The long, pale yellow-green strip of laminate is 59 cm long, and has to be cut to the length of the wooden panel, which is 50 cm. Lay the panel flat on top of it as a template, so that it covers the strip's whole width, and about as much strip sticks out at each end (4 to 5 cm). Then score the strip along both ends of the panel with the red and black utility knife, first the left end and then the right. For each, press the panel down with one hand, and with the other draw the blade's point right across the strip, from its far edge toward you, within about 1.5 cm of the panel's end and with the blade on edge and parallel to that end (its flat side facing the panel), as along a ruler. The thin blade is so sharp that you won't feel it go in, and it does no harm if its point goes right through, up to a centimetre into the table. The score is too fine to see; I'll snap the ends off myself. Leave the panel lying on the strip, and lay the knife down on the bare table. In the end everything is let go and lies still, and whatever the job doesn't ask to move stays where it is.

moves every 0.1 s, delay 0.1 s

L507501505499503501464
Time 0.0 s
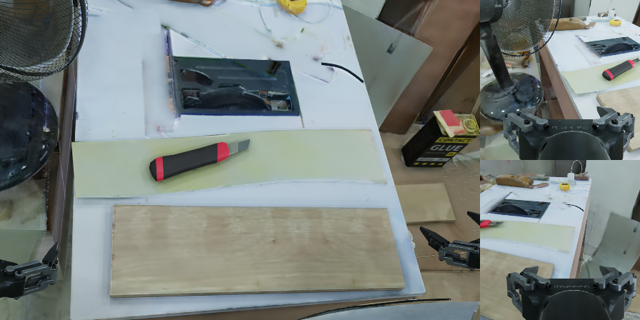C559 R628689341471559575593501536102e637647195 L462686319515559579599498483102e471637173

L515501511498506502464
L529501523496513504474e445502528
L541502531495518505492e423501548
L549503536494521506500
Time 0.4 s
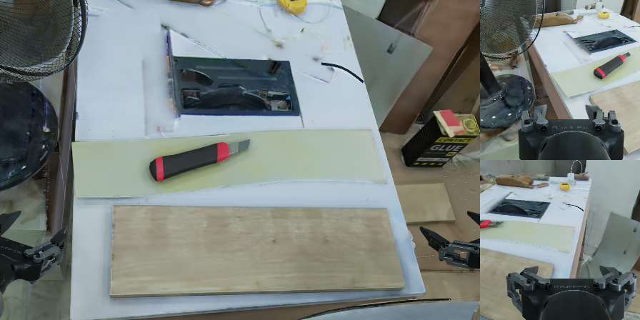C559 R628689341471559575593501536102e637647195 L472687328524564573594502467066e452635186

L551505537493522507500
L550506537493523508500e405441623
L548508536492523508500e438447630
L544511538492522509500
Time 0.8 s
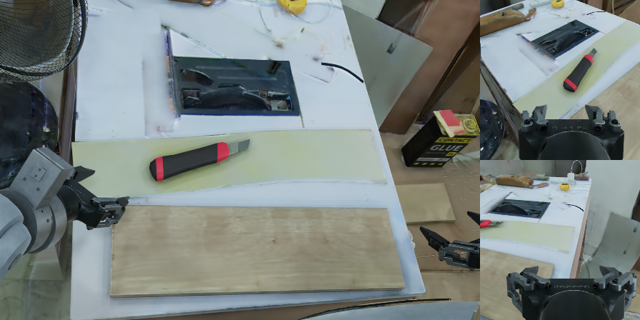C559 R628689341471559575593501536102e637647195 L494688343539573556579504439066e419624222

L548514542491524510500e490459636
L550522549490527513500e504450653
L552530557489532517500e520444670
L546535560490533520500e531441670
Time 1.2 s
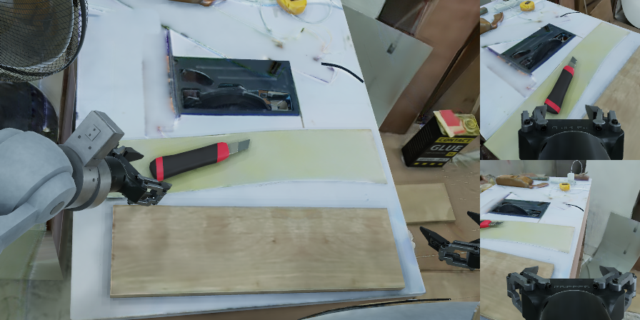C559 R628689341471559575593501536102e637647195 L512690351551573545568497427066e415622251

L536539562491533524500e542435666
L518537558494529525500e543429644
L500531553496523524500e541428615
L484520543499514520500e530441574
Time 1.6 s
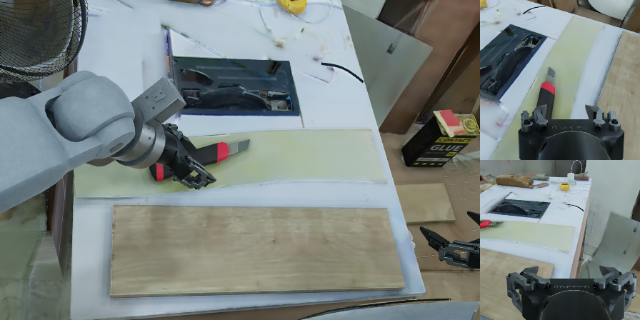C559 R628689341471559575593501536102e637647195 L528700361553582523544496411066e420617281

L478509529501504512500e515466531
L489504509500500504500
L498503498
hold
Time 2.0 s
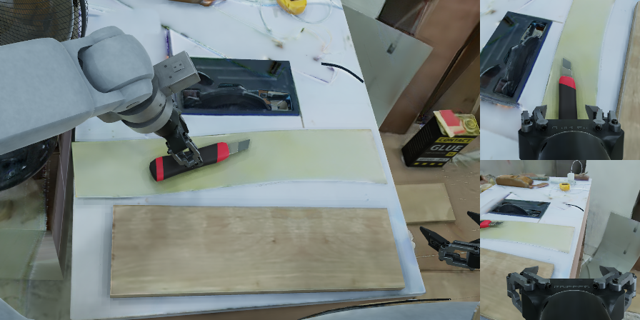C559 R628689341471559575593501536102e637647195 L523702368545587521541501409066e426606295

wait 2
L501506500
L503512500
L505519500
L506522501e509498511
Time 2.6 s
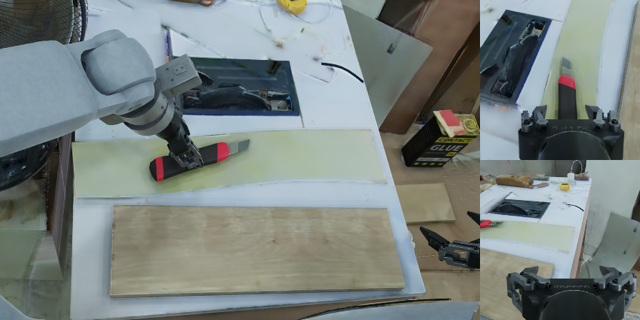C559 R628689341471559575593501536102e637647195 L524706369545587521541501409066e427606297

L504518501e508492511
L501512501
L500505502501500500460
L501502500500500500460
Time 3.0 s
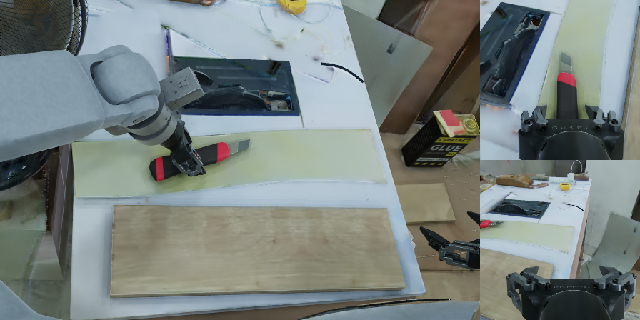C559 R628689341471559575593501536102e637647195 L525711369545587521541501409055e429606300

L500501500500500500460
L500500500500500500462
L499500500500500500462
L500500500500500500462
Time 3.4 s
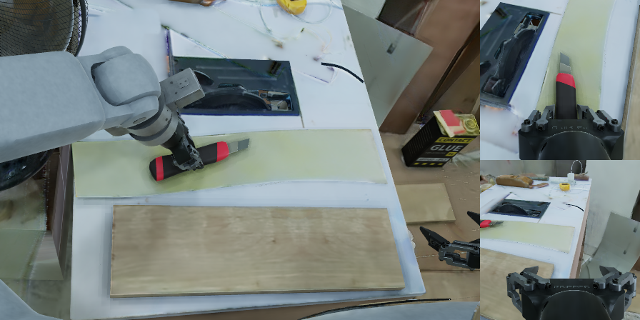C559 R628689341471559575593501536102e637647195 L525711369545587521541501409038e429605300

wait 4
L500491500
L499482500
L498467509500497499490
L496458517501494499490e497475498
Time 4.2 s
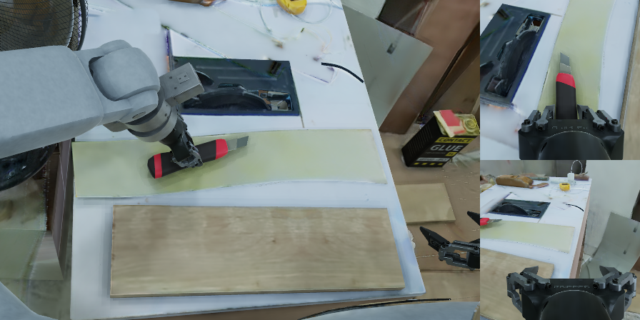C559 R628689341471559575593501536102e637647195 L524705369544587521543500410038e428603300

L489466536502487499490e501480502
L480482549501481501490
L474495557500478501490
L475496564501477500490
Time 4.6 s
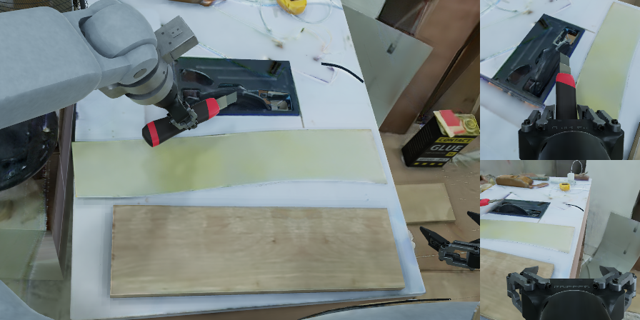C559 R628689341471559575593501536102e637647195 L517696387538587532563501423038e430599302

L476510555500479500490e517499518
L479520546500483501490e518503518
L485530527500490501490
L492533514501495500490
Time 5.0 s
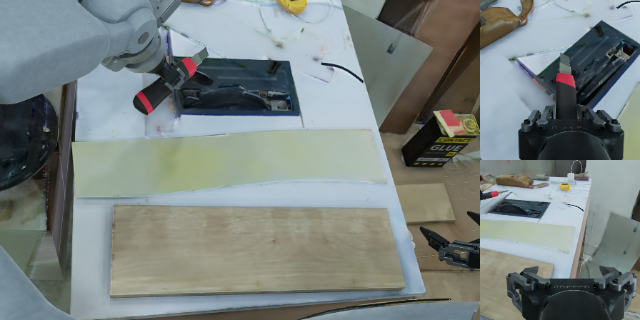C559 R628689341471559575593501536102e637647195 L509703405530587540580500440038e435600308

L495528504
L498518502e509495508
L500506503e507490507
hold
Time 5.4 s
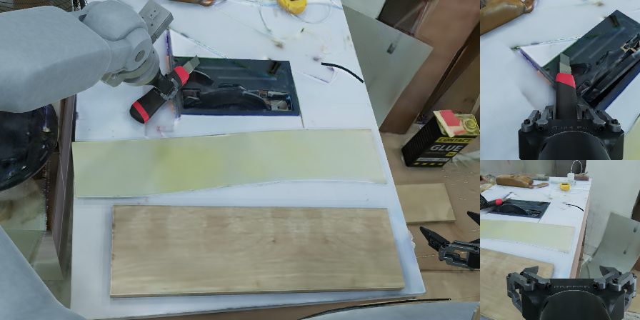C559 R628689341471559575593501536102e637647195 L507711405529587540581500441038e438603310

L501498502
L501498501
hold
hold
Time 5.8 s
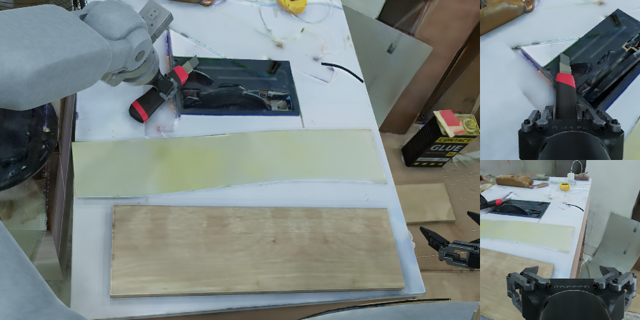C559 R628689341471559575593501536102e637647195 L507711406528587541581501441038e439602311

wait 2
L501500500500500500526
L501500500500500500526
L500500500500500500523
L500500500500500500508
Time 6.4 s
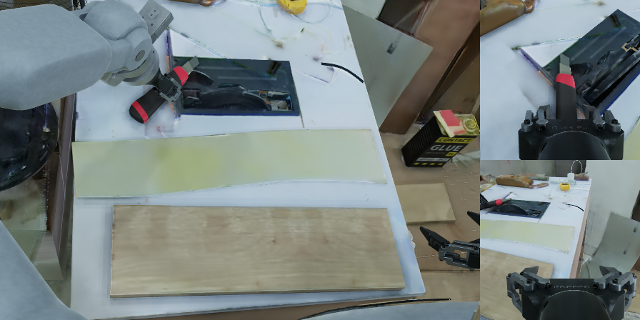C559 R628689341471559575593501536102e637647195 L507711406529587541581501441062e439602311

hold
hold
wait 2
R498501499 L500490500
R496502498499500501500 L500480500
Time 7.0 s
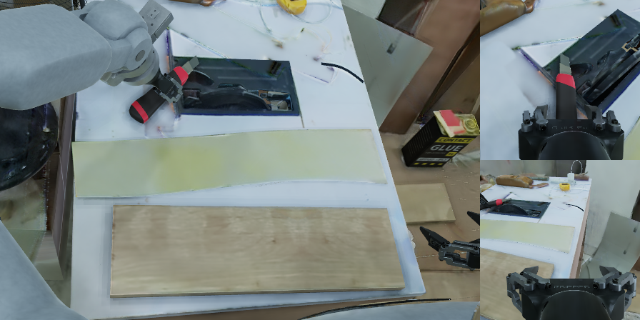C559 R628689341471559575593501536102e638647195 L507711406529587541581501441063e438601310

R493505497498500502500e512489497 L499471493501499499500
R491506496498500503500e516485497 L498470483501498498500e486474487
R486509493496498503500 L497481460501495495500e473481473
R484510493496498504500 L495492444502493494500
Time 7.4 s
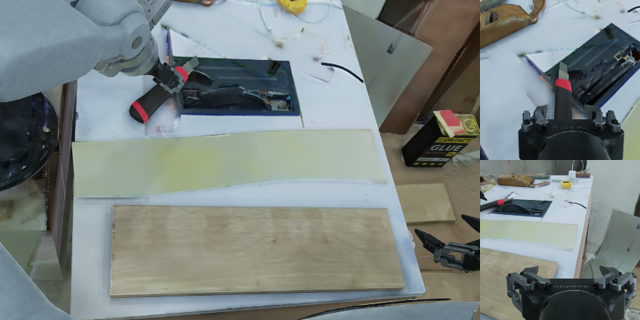C559 R625691339468560573593506536102e641644195 L506697401530584545584499446063e431595302

R482511493495499505500 L495502427501492492538
R480513491494499506500e514489499 L501499424502492491538
R479512492495499506500e517486500 L500499422502492491527
R480514490495498505500 L501498422502492491509
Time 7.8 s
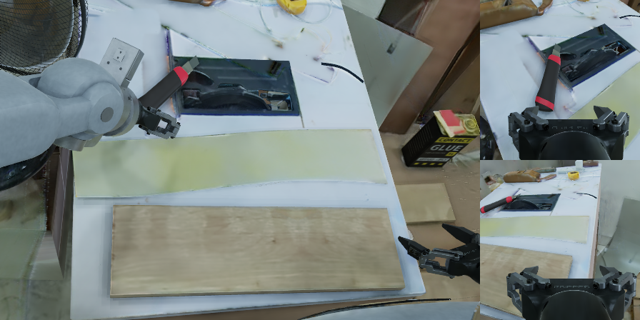C559 R617695336463563568592515536102e644642195 L503697373532578554591492459100e417597279

R482513491495499505500 L499499424502492491500e476515429
R485512492495500504500e513491502 L499500424502492490500e482512427
R487509495497500504500e518488503 L498504427502491490500
R487509493497498503500 L498508429502491491500
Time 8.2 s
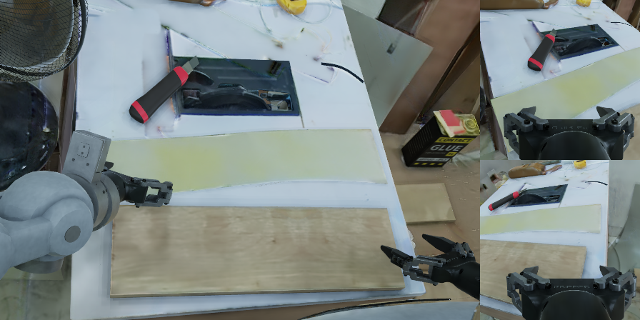C559 R611699333458564564590523536102e648639196 L501697345533570563594482471101e410599252

R491508494497499502500 L498512438501492493500
R493506496498500502500 L498513448500493494500
R494505498e520487505 L499511464500495495500
R496504498498500501500e525483507 L498510474499497497500
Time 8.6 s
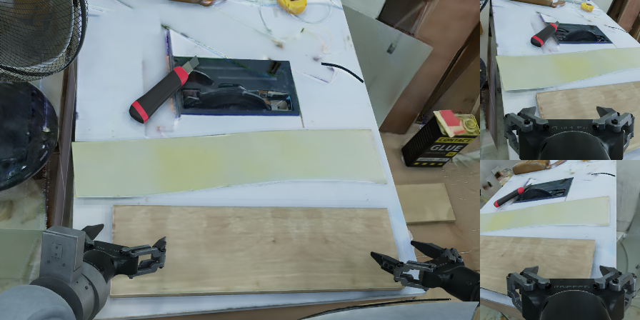C559 R608701332456564563590527535102e651637197 L500701324532566568595474480101e410598238

R497505495 L499504488
R499502498 L500502494
L501500498
hold
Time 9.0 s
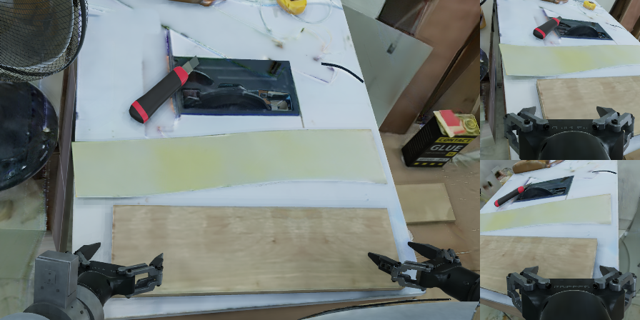C559 R607702331456565561589527536102e656634198 L500702322532565568594473481101e410598238

hold
R497509499 L503509499
R495517499 L505517499
R492517500e510498507 L506519499
R489514500e513497508 L508516500
R486507497 L512508499
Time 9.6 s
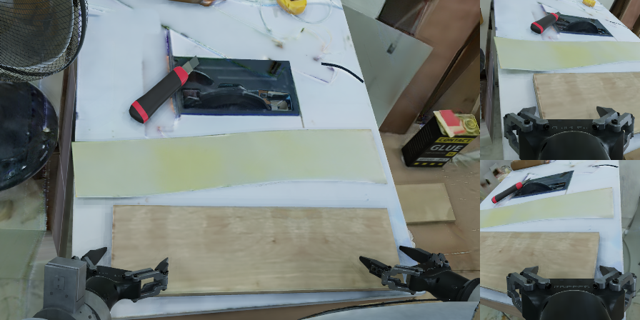C559 R604708331456566561590527535102e657634200 L504708322533565569594473481101e410601246

R486502496 L512503497
R484497496 L514499496
R481494495e509492503 L517496495
R479483497500499503500e514489506 L520485497500503498500
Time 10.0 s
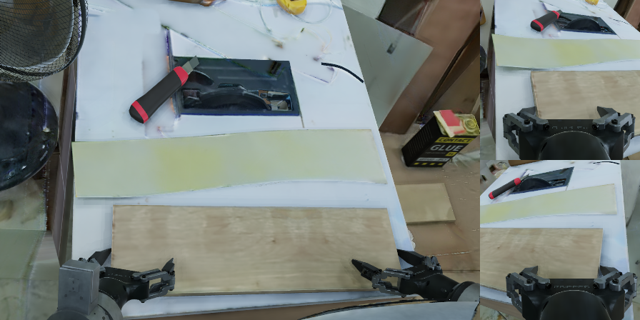C559 R604710330460567563591524533103e659633201 L504709322529566569596476484102e410603251

R476473499500497504500 L522473499500503497500
R474461507502496505500 L520461507501502496500
R476453514503496505500 L520453513502503496500
R473463532503495504500e530513539 L518463525503503495500
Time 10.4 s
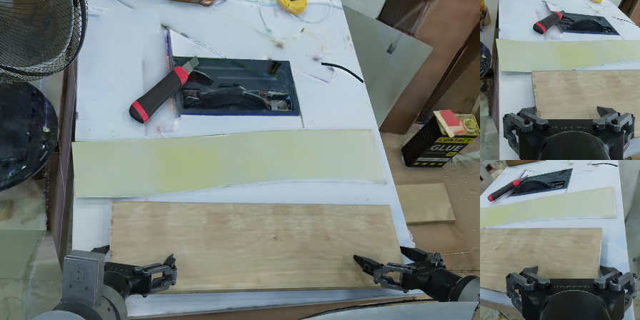C559 R602702332460569561592525532103e664634207 L503702324526569568596478486102e410602250

R471475547503493504500e540524562 L516475536503502495500
R467484552502491504500 L512484545503502496500
R467488555501492505500 L511486549503502496500e503510521
R466488557501492506500e523521580 L511486551503501496500e503512521
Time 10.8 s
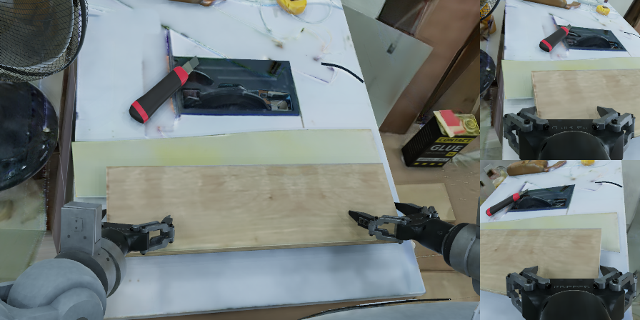C559 R598698354459568560590523536103e673642230 L499699341524568569597477490102e410602252

R467489555501492505500e523507581 L512486550503501496500
R470495545501493504500 L514491543503502496500
R471499537501494505500 L515495537503503497500
R473510519500495505500e502502533 L517506522502503497500
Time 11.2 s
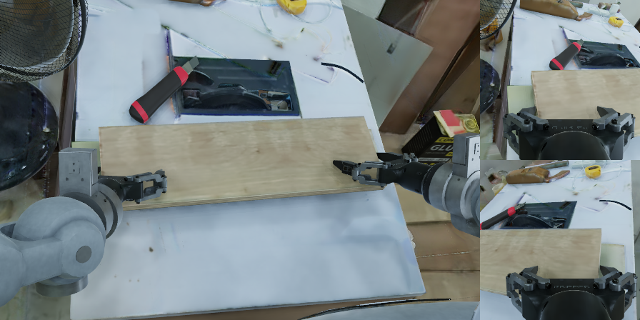C559 R593699376456568559589522540103e678647254 L495700358521568570597477494102e411605260

R475517505500495505500e504496521 L519513512503503496500
R479518493498495505500 L520512502502504496500
R480511491499496506500 L519506499501505497500e502510504
R484502492500496505500e510486507 L516500499502505497500e501507499
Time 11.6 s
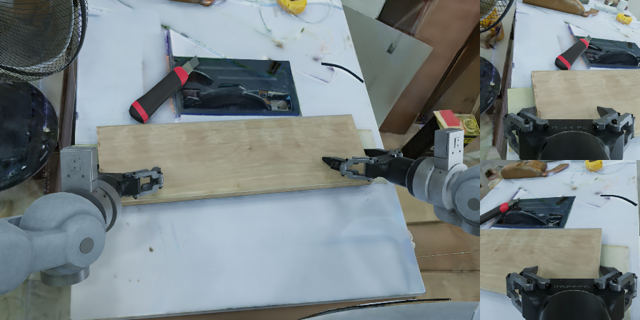C559 R592708379455567559588523541103e679646262 L495708360521568570597476494102e412608264

R487501491500496505500e513479509 L513499498502504496500
R492500493499496504500 L508498496501503497500
R496500495499497503500 L502498497500503498500
R500498498499498502500 L497498497500503498500
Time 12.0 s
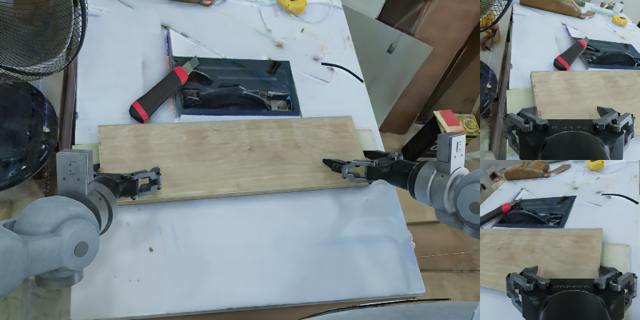C559 R593708379452566558586526543103e682640264 L495708360524566571596474491102e412609262

R505497500e510480507 L492498498
R504497501e509483507 L493499500
R504499501 L496500501
hold
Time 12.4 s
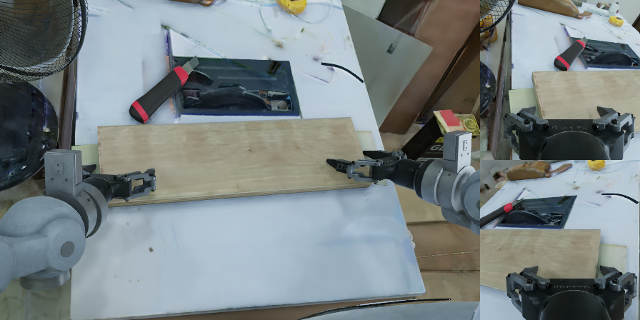C559 R594707378450566556586527544103e684636265 L493707360526565571596473490102e411607259

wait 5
R501494501 L499492500
R502488501 L498484499
R500478501501500500500 L500473505500501501500
R499472500502500499500e510477504 L501468511500503502500
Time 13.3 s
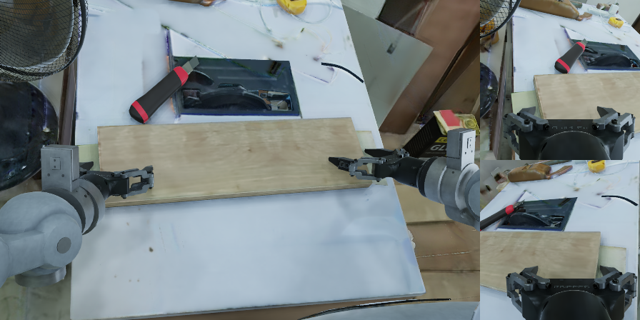C559 R594703378450566557586528544103e685634266 L492702360526567570596474489102e411606259

R487477499505501498460e505488504 L508475529501509505464
R477485497508502496460 L514488541500513508464
R458495490510502496460 L516493555500516510473
R448499490513503495460 L516496560499518511491e518513551
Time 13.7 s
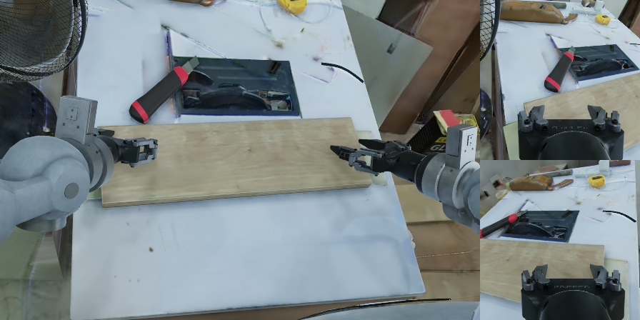C559 R588697378457562566589516543061e684636266 L498696373532571563594483471067e414606268

R443502488512503497460 L513500563500517512500e523513553
R446502489512503497460 L512504562500515511500
R457505492510503497468 L508511550500512509500
R464508492507502499483 L504514541500509507500
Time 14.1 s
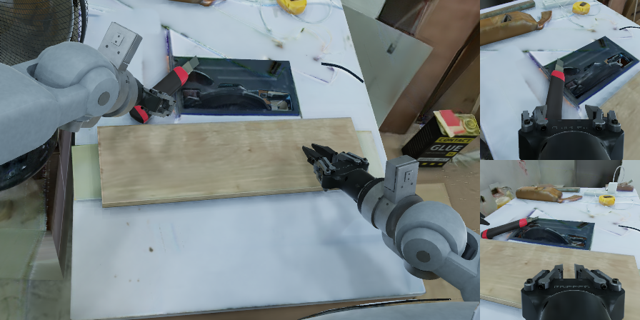C559 R569699374464551578592503540003e673653265 L505697397536576554585497448066e422608289

R479508497505501499500 L500517524499506506500
R486509498502501499500 L499511517500503504500e514492519
R495504500 L498507508e507492510
R497501500 L499503503
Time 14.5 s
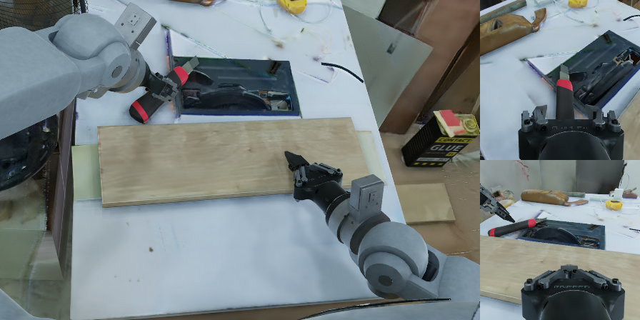C559 R563702372466548581592500538000e667660265 L505703404534579551582501442066e428607298

R500499501
hold
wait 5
L501505501
L502511502
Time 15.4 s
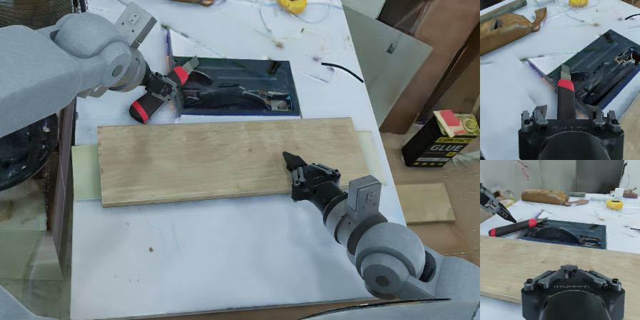C559 R563702373466547581592500538000e666661265 L506703404534579551582501443066e429608299

L503518503
L503521505
L502517504e509499510
L500512503e507496508
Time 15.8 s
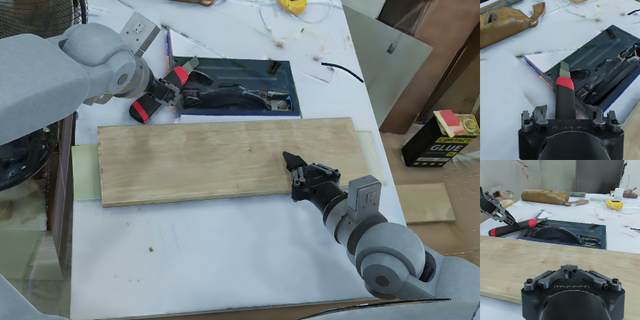C559 R563702373466547581592500538000e666661265 L507711405535579551582501443066e431609302

L499504503500501500460
L499501501500501500460
L498500501500500500460
L499500500500500500462
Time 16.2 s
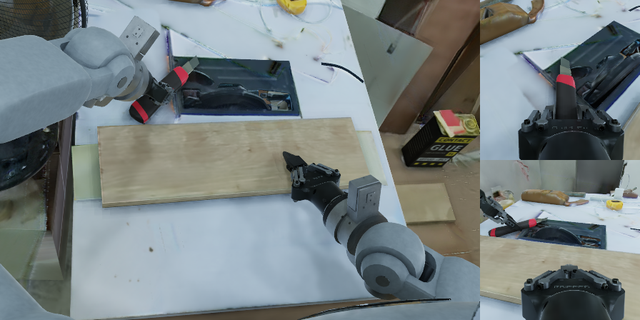C559 R563702373466547581592500538000e666661265 L507712406535579550582501442038e432609303

L499499500500500500462
L500499500500500500462
L500500500
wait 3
R500505500 L500491500
R500511500 L500482500
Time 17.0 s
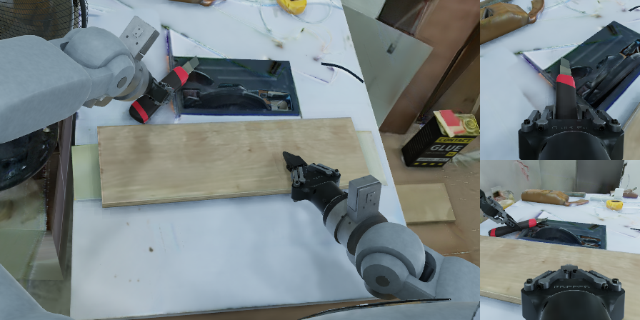C559 R563702373467547581592500538000e666661265 L507711406535579550582501442038e432608303

R500514500 L502465500504507503490
R501513499 L504455498507513506490
R501510498 L504456493513524511490
R500509498 L505463487517534515490
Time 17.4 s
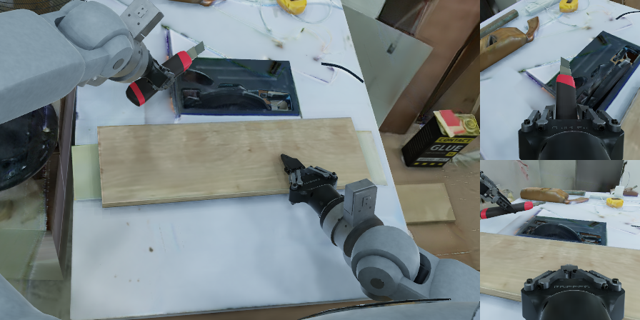C559 R563706373467547582592500538000e666661264 L507695405537577552567516428038e429599300

R500508498 L503470483518536517490
R500508497 L503471483520536517490
R501509496 L503474480520536517490
R501511496 L501476479520535517490
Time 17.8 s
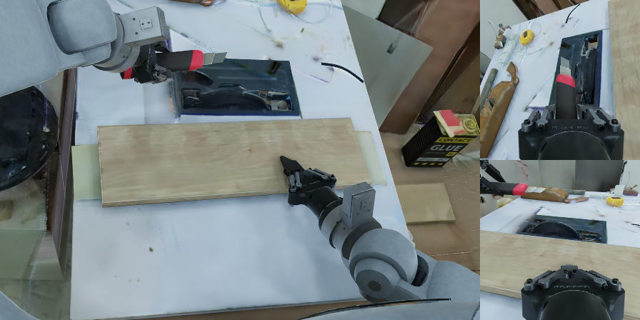C559 R563707373466546582593500538000e665662264 L508683399544574551513551415038e425589294

R501513495 L500477479522534516490e486493477
R501515494 L499479479522534516490e484499475
R502517494 L500481477522533516490
R502518493 L499479479524533516490
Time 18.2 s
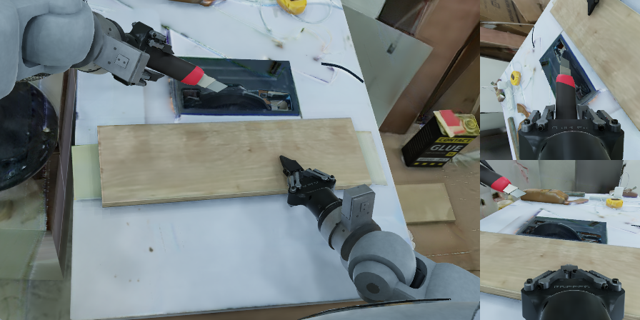C559 R563707373466545583593500538000e665662264 L506675392549571551463570438038e420585285

R502518492497499499500 L496483477525533516490
R503518492497499499500 L494485477525532515490
R503518492496500498500 L493487476525531515490e485514466
R503518492496500498500 L491489476526531515490e486517465
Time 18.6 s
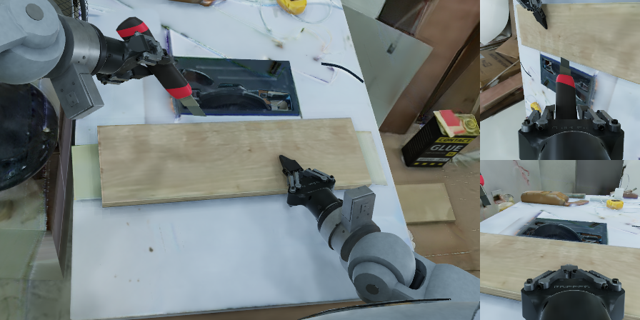C559 R563707374466543583593501538000e665662264 L503668382556566550424564501038e415586271

R503518492496499498500 L490490477527530515490
R503518492496499498500 L487493477527530515490
R503518492496499498500 L484498478527530515490
R503518492496500498500 L480503480528528514490
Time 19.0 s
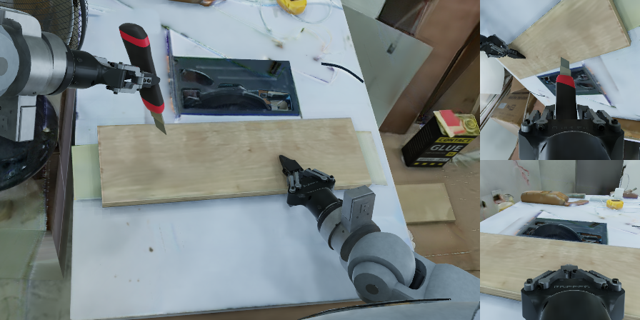C559 R563707374466543583592501538000e665662264 L497666372563561548425531559038e411591258

R503518492496500498500 L477508485529528514490
R503518492496500498500 L475514487529527515490
R503518492496499498500 L475520492529525515490
R503518492496499498500 L475524494529525514490
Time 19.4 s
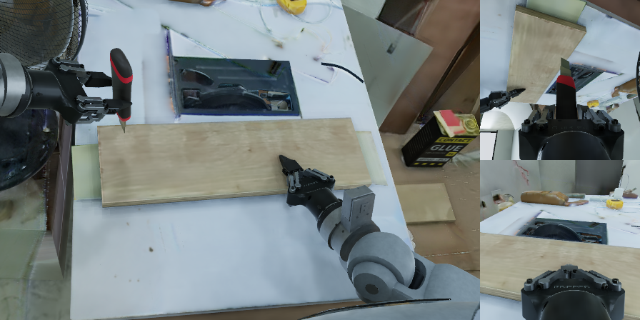C559 R563707374466543583593501538000e665662263 L488670367568556547455481587038e410594251

R503518492496499498500 L479524497525521512490
R503518492496500498500 L481524501520516510490e501507508
R503518492496500498500 L487518502512510506490e501507507
R503518492496499498500 L489513504506504503490
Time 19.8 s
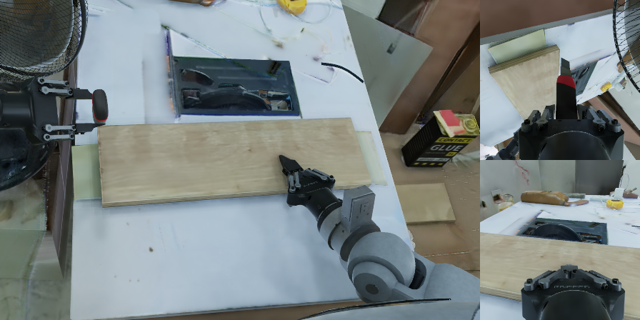C559 R563707374466543583593501538000e665662264 L481680366572553545483451586038e410596252

R503518492496499498500 L495505503503502501490
R503518492496499498500 L499502501
R503518492496500498500
R503518492496500498500
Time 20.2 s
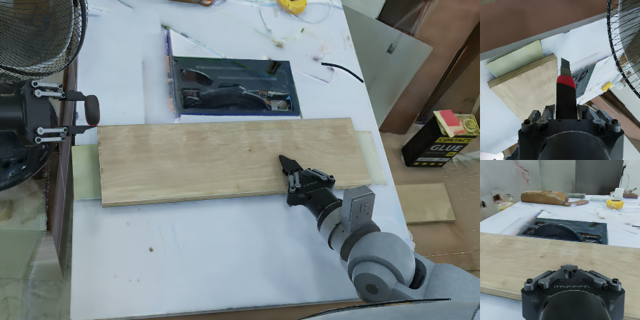C559 R563707374466543583593501538000e665662264 L479681366572553545485448584038e410596254

R503518492496500498500
R503518492496499498500
R503518492496499498500
R503518492496499498500
R503518492496500498500 L500508498
R503518492496500498500 L500517497
R503518492496499498500 L500525493
R503518491496499498500 L500526493
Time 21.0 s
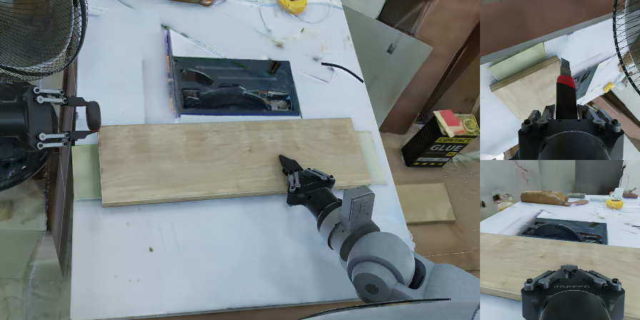C559 R563707374466543583593501538000e665662264 L480686365572552545485448584038e410597255

R503518492496499498500 L501516486498500500490
R503518492496500498500 L502505479497500500490
R503518492496500498500 L504499477497500500490
R503518492496499498500 L506498476497501499490
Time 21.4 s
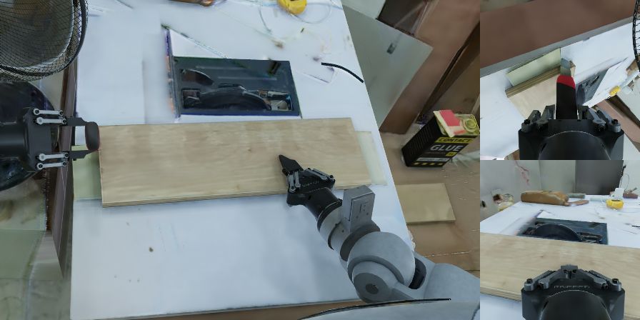C559 R563707374466544583593501538000e665662264 L480690359572554544484451586038e410597252

R503518491496499498500 L506498476497501499490
R503518492496499498500 L505499476497500500490
R503518492496500498500 L506498476497500500490
R503518492496500498500 L506497476497501499490
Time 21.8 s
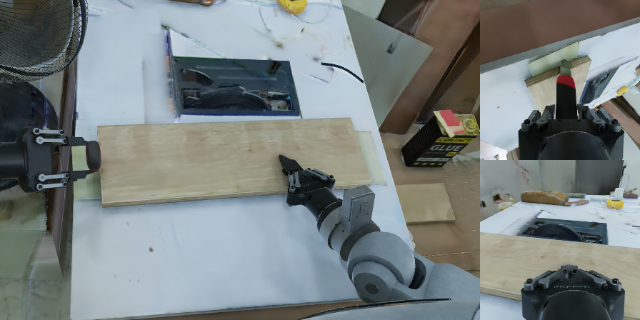C559 R563707374466544583592500538000e665662264 L482690349572555542484455588038e410598243

R503518491496500498500 L506498477497501499490
R503518491496499498500 L505499478497500500490
R503518492496499498500 L505498477497500500490
R503518492496499498500 L506497477497501499490
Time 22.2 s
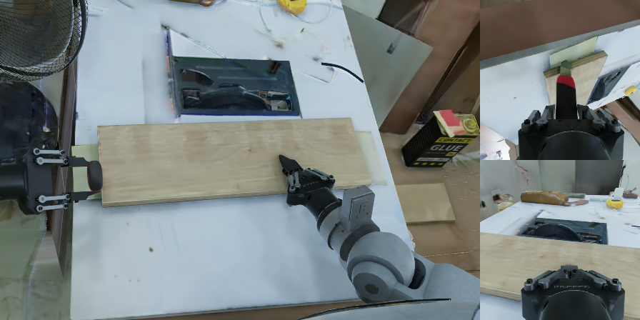C559 R563707374466544583593501538000e665662264 L484690340573557539483460590038e410598235

R503518491496500498500 L505496478
R503518491496500498500 L505495479498500500490
R503518492496499498500 L504484486e503494482
R503518492496499498500 L504472494e503492484
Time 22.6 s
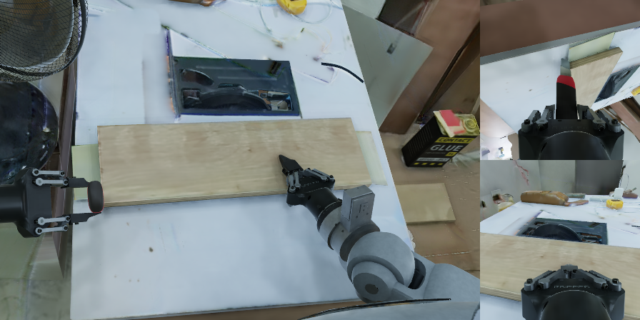C559 R563707374466544583593501538000e665662264 L485687332573557537483463591038e412598227

R503518491496499498500 L508466503
R503518492496500498500 L514467507
R503518492496500498500 L530476521
R503518491496499498500 L541487532
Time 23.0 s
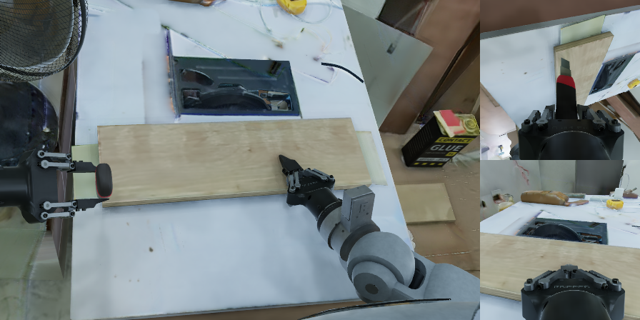C559 R563707374466544583593501538000e665662264 L489676335573557537482463591038e412597227

R503518491496499498500 L550491537
R503518492496499498500 L551492540
R503518492496500498500 L552493541502501500490
R503518492496500498500 L551494541
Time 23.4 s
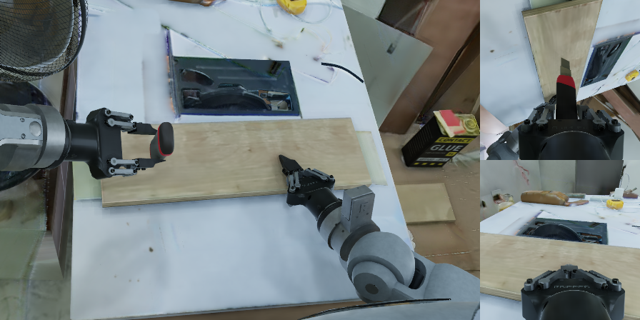C559 R563707374466544583593501538000e665662264 L512672354573557537483462591038e411599252

R503518492496499498500 L552496538e513516560
R503518491496499498500 L554497536e518520557
R503518491496499498500 L557498532501500500490
R503518492496500498500 L558499530
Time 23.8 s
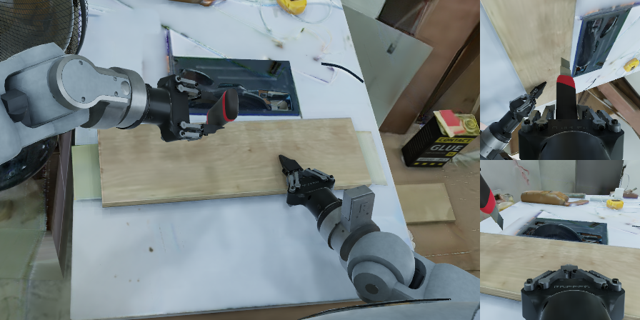C559 R563707374466544583592500538000e665662264 L534672370573557538484461591038e417604278

R503518492496500498500 L560500526
R503518491496500498500 L560502525502500500490
R503518491496499498500 L561503521e539523544
R503518492496499498500 L561505519e542525541
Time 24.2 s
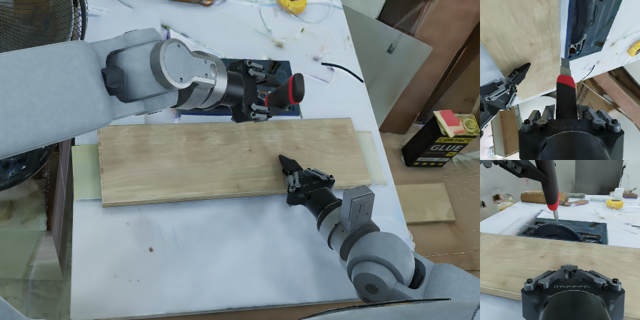C559 R563707374466544583593501538000e665662264 L560672380573556538484460590038e431610300

R503518492496499498500 L563504518
R503518491496500498500 L562504519
R503518492496500498500 L561505518502499500490
R503518492496499498500 L559506518
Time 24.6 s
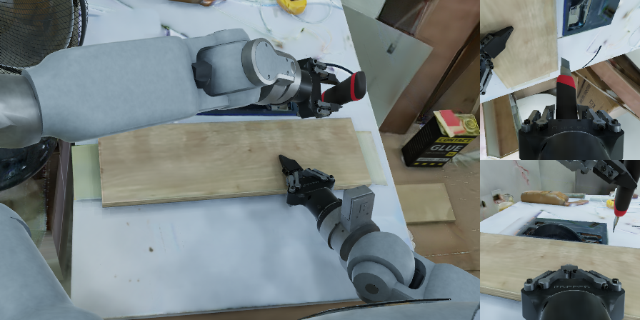C559 R563707374466544583593501538000e665662264 L586674388573556539484459590038e450617316

R503518491496499498500 L550508514
R504518491496499498500 L541510514
R504518492496500498500 L524512511
R503518492496500498500 L513512507
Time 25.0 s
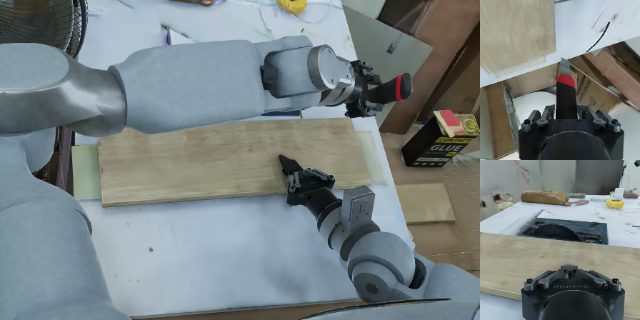C559 R563707374465543583592501538000e665662264 L605678392574555539484458589038e465621324

R503518492496500498500 L503508506
R503518492496499498500 L501503502
R503518492496499498500
R504518492496500498500
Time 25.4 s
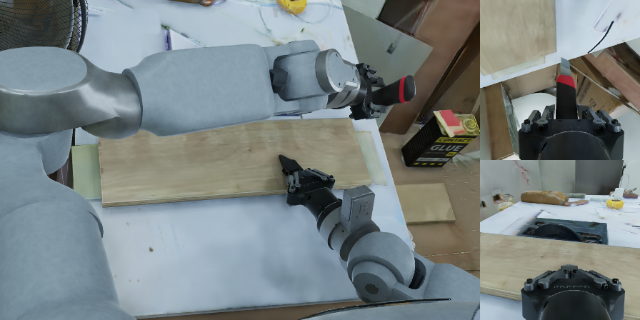C559 R563707374466544583593501538000e665662264 L605680394573556540483458589038e468623324

R504518492496500498500
R503518492496500498500
R503518492496500498500
R503518492496499498500
R504518491496499498500
R504518491496499498500
R503518492496500498500
R503518492496500498500
R503518492496500498500
R504518492496500498500
R504518492496500498500
R503518492496499498500 L500508498
R503518492496499498500 L501517496
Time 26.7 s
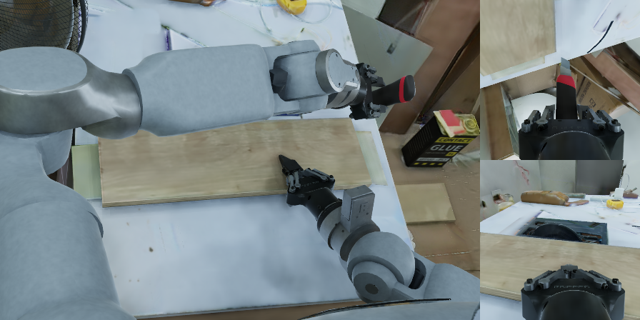C559 R563707374466544583593501538000e665662264 L605680394573555540483457589038e468623324

R504518492496500498500 L501525493
R504518492496500498500 L500525493498500500490
R503518492496500498500 L501513489495500500490
R503518492496500498500 L502504485493500500490
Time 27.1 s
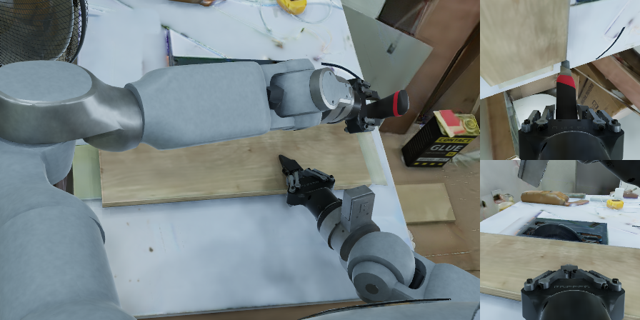C559 R563707374466544583593501538000e665662264 L605689390573557538483461590038e469626323

R504518492496499498500 L504497482493501499490
R504518491496499498500 L504496481493501498490
R504518492496500498500 L502498481492500498490
R503518492496500498500 L502499480492500499490
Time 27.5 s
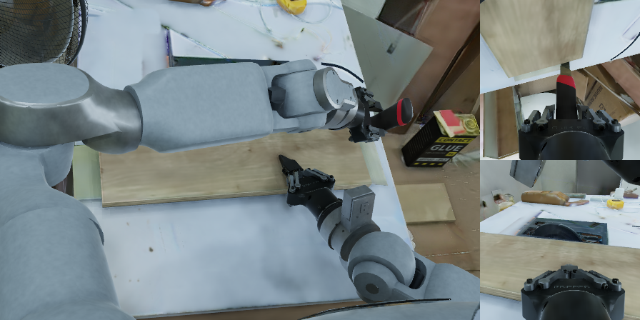C559 R563707374465544583592501538000e665662264 L607688383574559532483470594038e468627323

R503518492496500498500 L503498481493500499490
R504518492496500498500 L504497481493500498490
R504518492496500498500 L503498481492500498490
R503518492496500498500 L502499481492501499490
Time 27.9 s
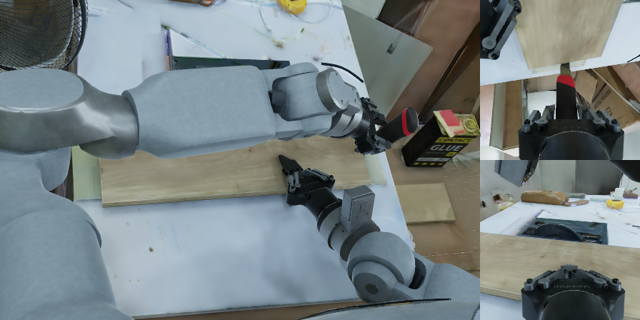C559 R563707374466544583592501538000e665662264 L609688376575560526482481596038e467629322

R503518492496500498500 L503499481492501499490
R504518492496499498500 L503499481492500498490
R504518491496499498500 L503499481493500498490
R504518492496500498500 L502499481493500499490
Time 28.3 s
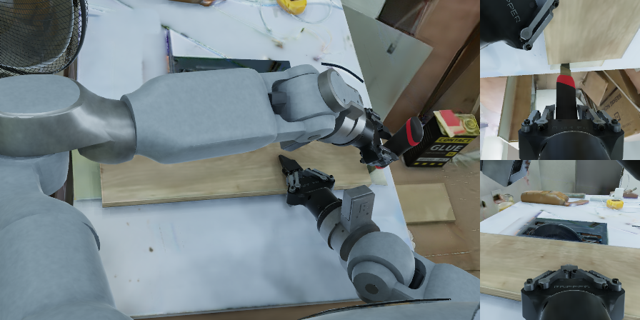C559 R563707374465544583592501538000e665662264 L610688369577561519482491598038e467629321

R503518492496500498500 L502492485494500499490e498492503
R503518492496500498500 L502486489495500499490e498486505
R503511494496500498500 L501476495
R503504497496500498500 L500469496
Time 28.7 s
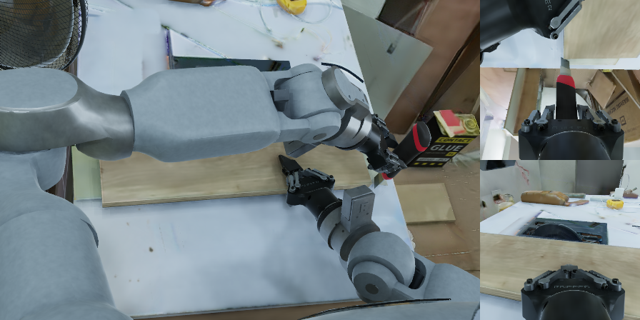C559 R563707374466544583593501538000e665662264 L611683364577562515482499598038e466626322

R502496498497499498500 L501470498
R502489498 L501477498e497478506
R502490500 L499491498e498483505
R501494502 L499498500
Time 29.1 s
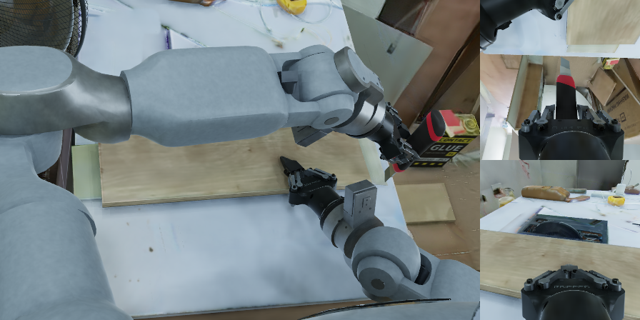C559 R563704373466547581592500539000e666661264 L611673364578561515482498598038e465621324

L499502499
hold
hold
hold
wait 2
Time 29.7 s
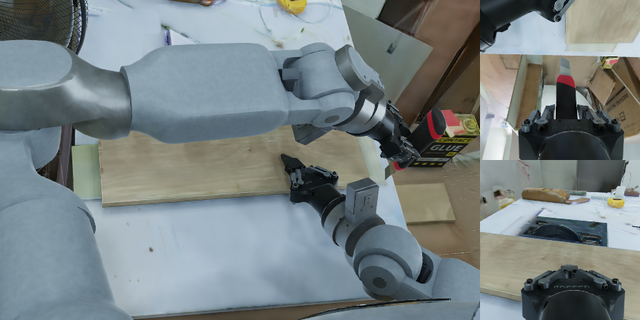C559 R563704373466547581592500539000e667661264 L611674363577561515482498598038e465620324

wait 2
R507496495 L496493502
R514491490500499500500 L492485505
R528484478500497500500 L473477510
R539480470500495500500 L457474511e462467490
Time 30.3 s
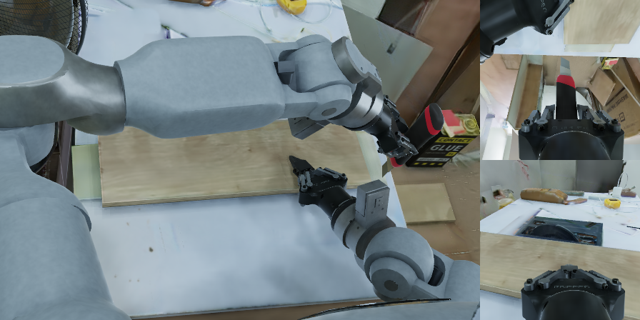C559 R568702370465547581592500539000e672654263 L608670364577562515482499598038e461617323

R548482464500494500500 L442480509490492499490e453472482
R551486460500493499500 L437487502479485499490
R553493458499493498500e534379521 L437495496470478500490
R552497458499493498500e513375553 L442495494466474499490
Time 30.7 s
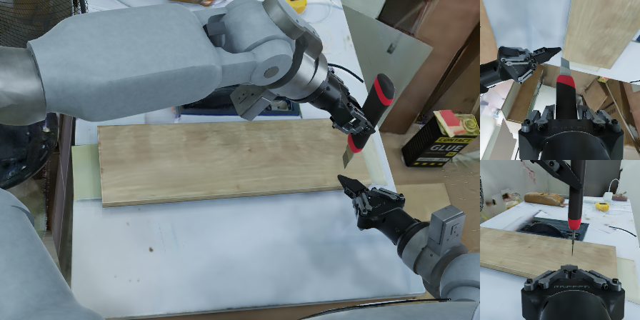C559 R592693356458546579588501547000e690613266 L580664365576564513462528588038e442609312

R544502463498493498540 L446500489465473499490e465488472
R538506467498494497540 L447503488466472500490e468478473
R528505476498496498540 L449507485466472502490
R520505483498498499540 L452510483466472502490
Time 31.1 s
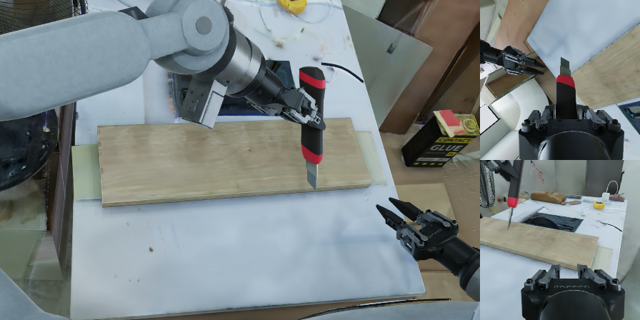C559 R606692346453546575585500553035e689582281 L561664360574567510438562547038e430606301

R510502491499499500540e500494494 L456513479466471502490
R504503495499499499540e503501487 L457516478467470503490
R500500500500500500533 L461520473467470504490
R499500500500500500520 L464522471467470504490
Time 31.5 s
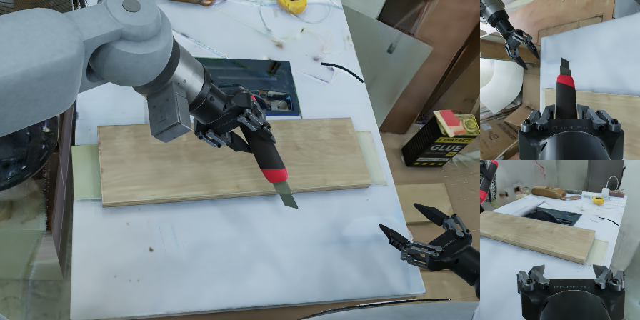C559 R610693343452547574584499554094e688578282 L541671349569572506432568471038e420602287

R499501498500500501508 L469527468468470504490
R499501498 L473532467468469504490e488512473
R500502498e502503491 L480540463468469504490e491517478
Re503502490 L486544465468468504490
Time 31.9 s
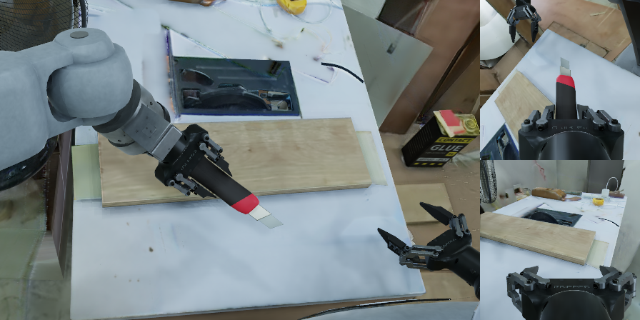C559 R609693343452547574584500554102e689578281 L530684336565576501458537417038e416604278

L494549471471471505490
L497554477474473505490
L499546488484483503490
L498539496493493502490e505521503
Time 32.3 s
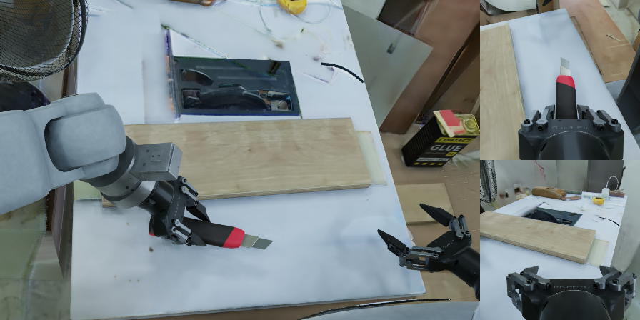C559 R610693343452547574584500554102e689579279 L528704326562579497492502400038e416611276

L499525501498497501490e504517501
Re502502491 L500516501
Re502501491 L500506503
L500502502
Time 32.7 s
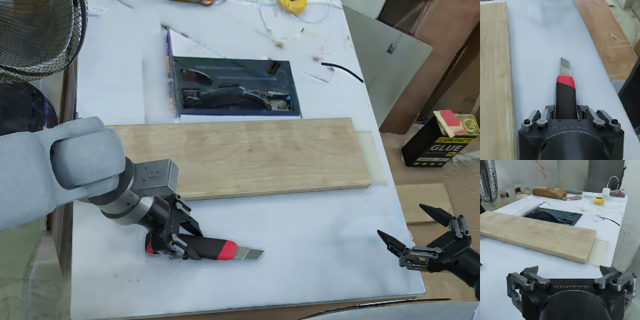C559 R610693343452547574584500554102e690579278 L528711326561579497494500400038e417615277

L500501502
hold
hold
hold
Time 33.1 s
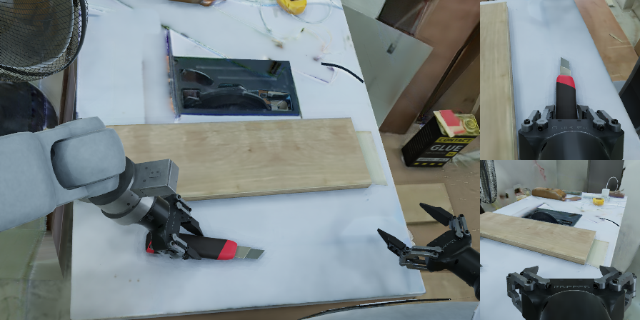C559 R610693343452547574584500554102e690579277 L528711326561579497494500400038e418615277

hold
hold
hold
L500500500500500500518
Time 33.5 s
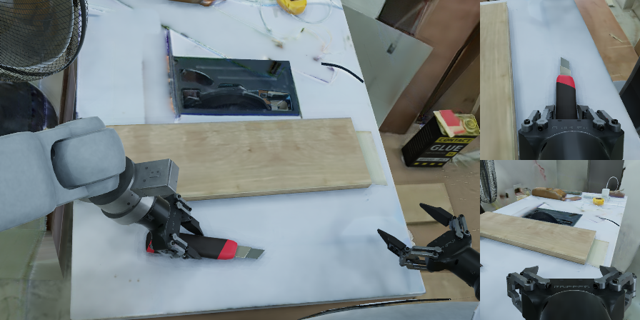C559 R610693343452547574584500554102e690579277 L529711326561579497494501400038e418615277

L500500500500500500518
L500500500500500500516
L500499500500500500505
hold
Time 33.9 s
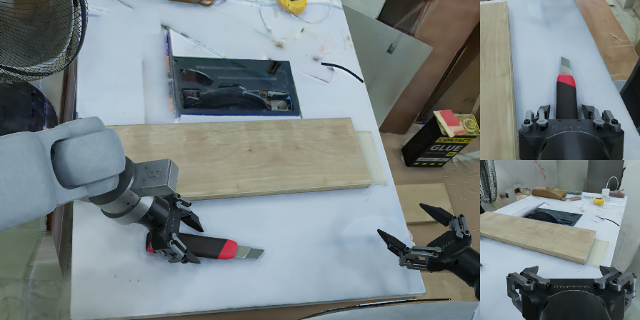C559 R610693343452547574584500554102e690579277 L528712326561579497494501400055e418615277

hold
hold
L500491500500500500513
L499482500500500500513
L495465500500500500521
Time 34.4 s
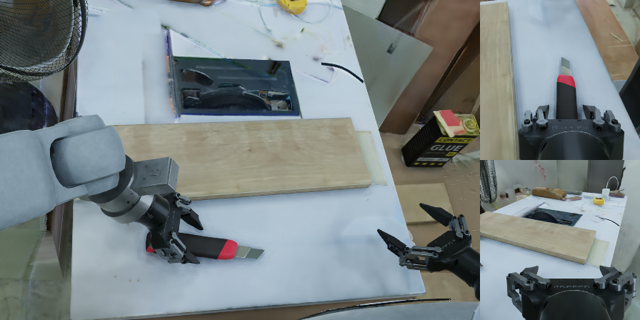C559 R610693343452547574584500554102e690579277 L528708327561579497494501400066e417613276

L491454500500500500514
L487454502501501499530
L484461501501501499524
L487474501500500500516
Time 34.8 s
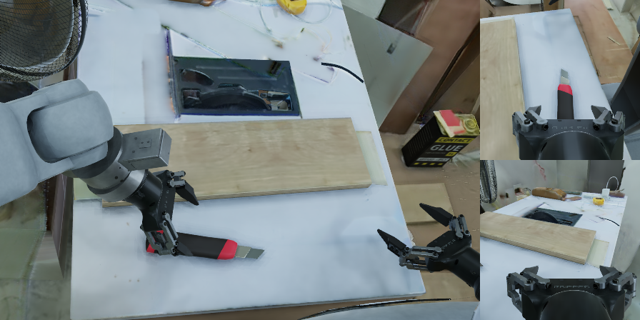C559 R610693343452547574584500554102e690579277 L522691327561579497494501400097e414608270

L492482501e497499490
L496492499e498502494
L499498500
hold
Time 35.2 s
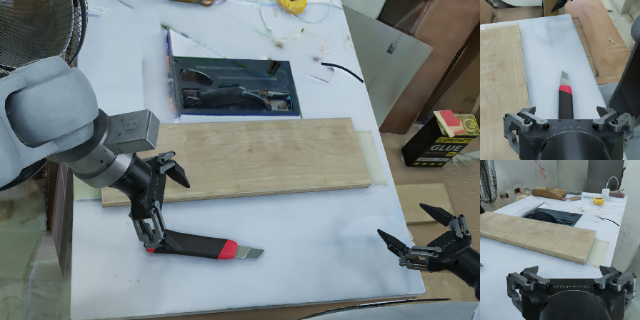C559 R610693343452547574584500554102e690579277 L520687327561579497494501400101e413607267

hold
hold
hold
hold
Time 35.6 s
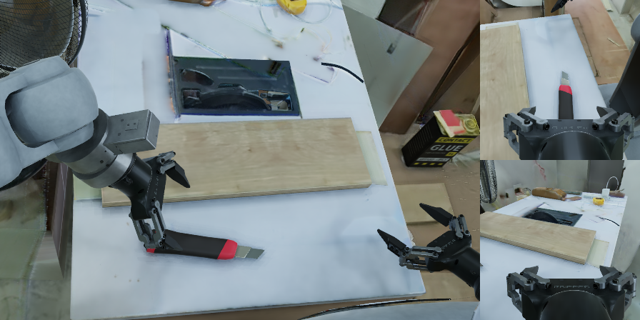C559 R610693343452547574584500554102e690579277 L520687327561579497494501400101e413607267

hold
hold
hold
hold
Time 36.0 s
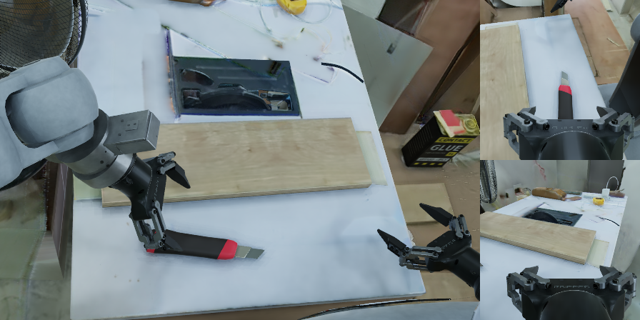C559 R610693343452547574584500554102e690579277 L520687327561579497494501400101e413607267

hold
hold
hold
hold
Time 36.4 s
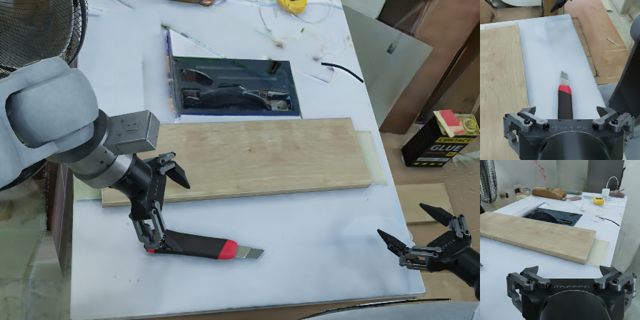C559 R610693343452547574584500554102e690579277 L520687327561579497494501400101e413607267

done
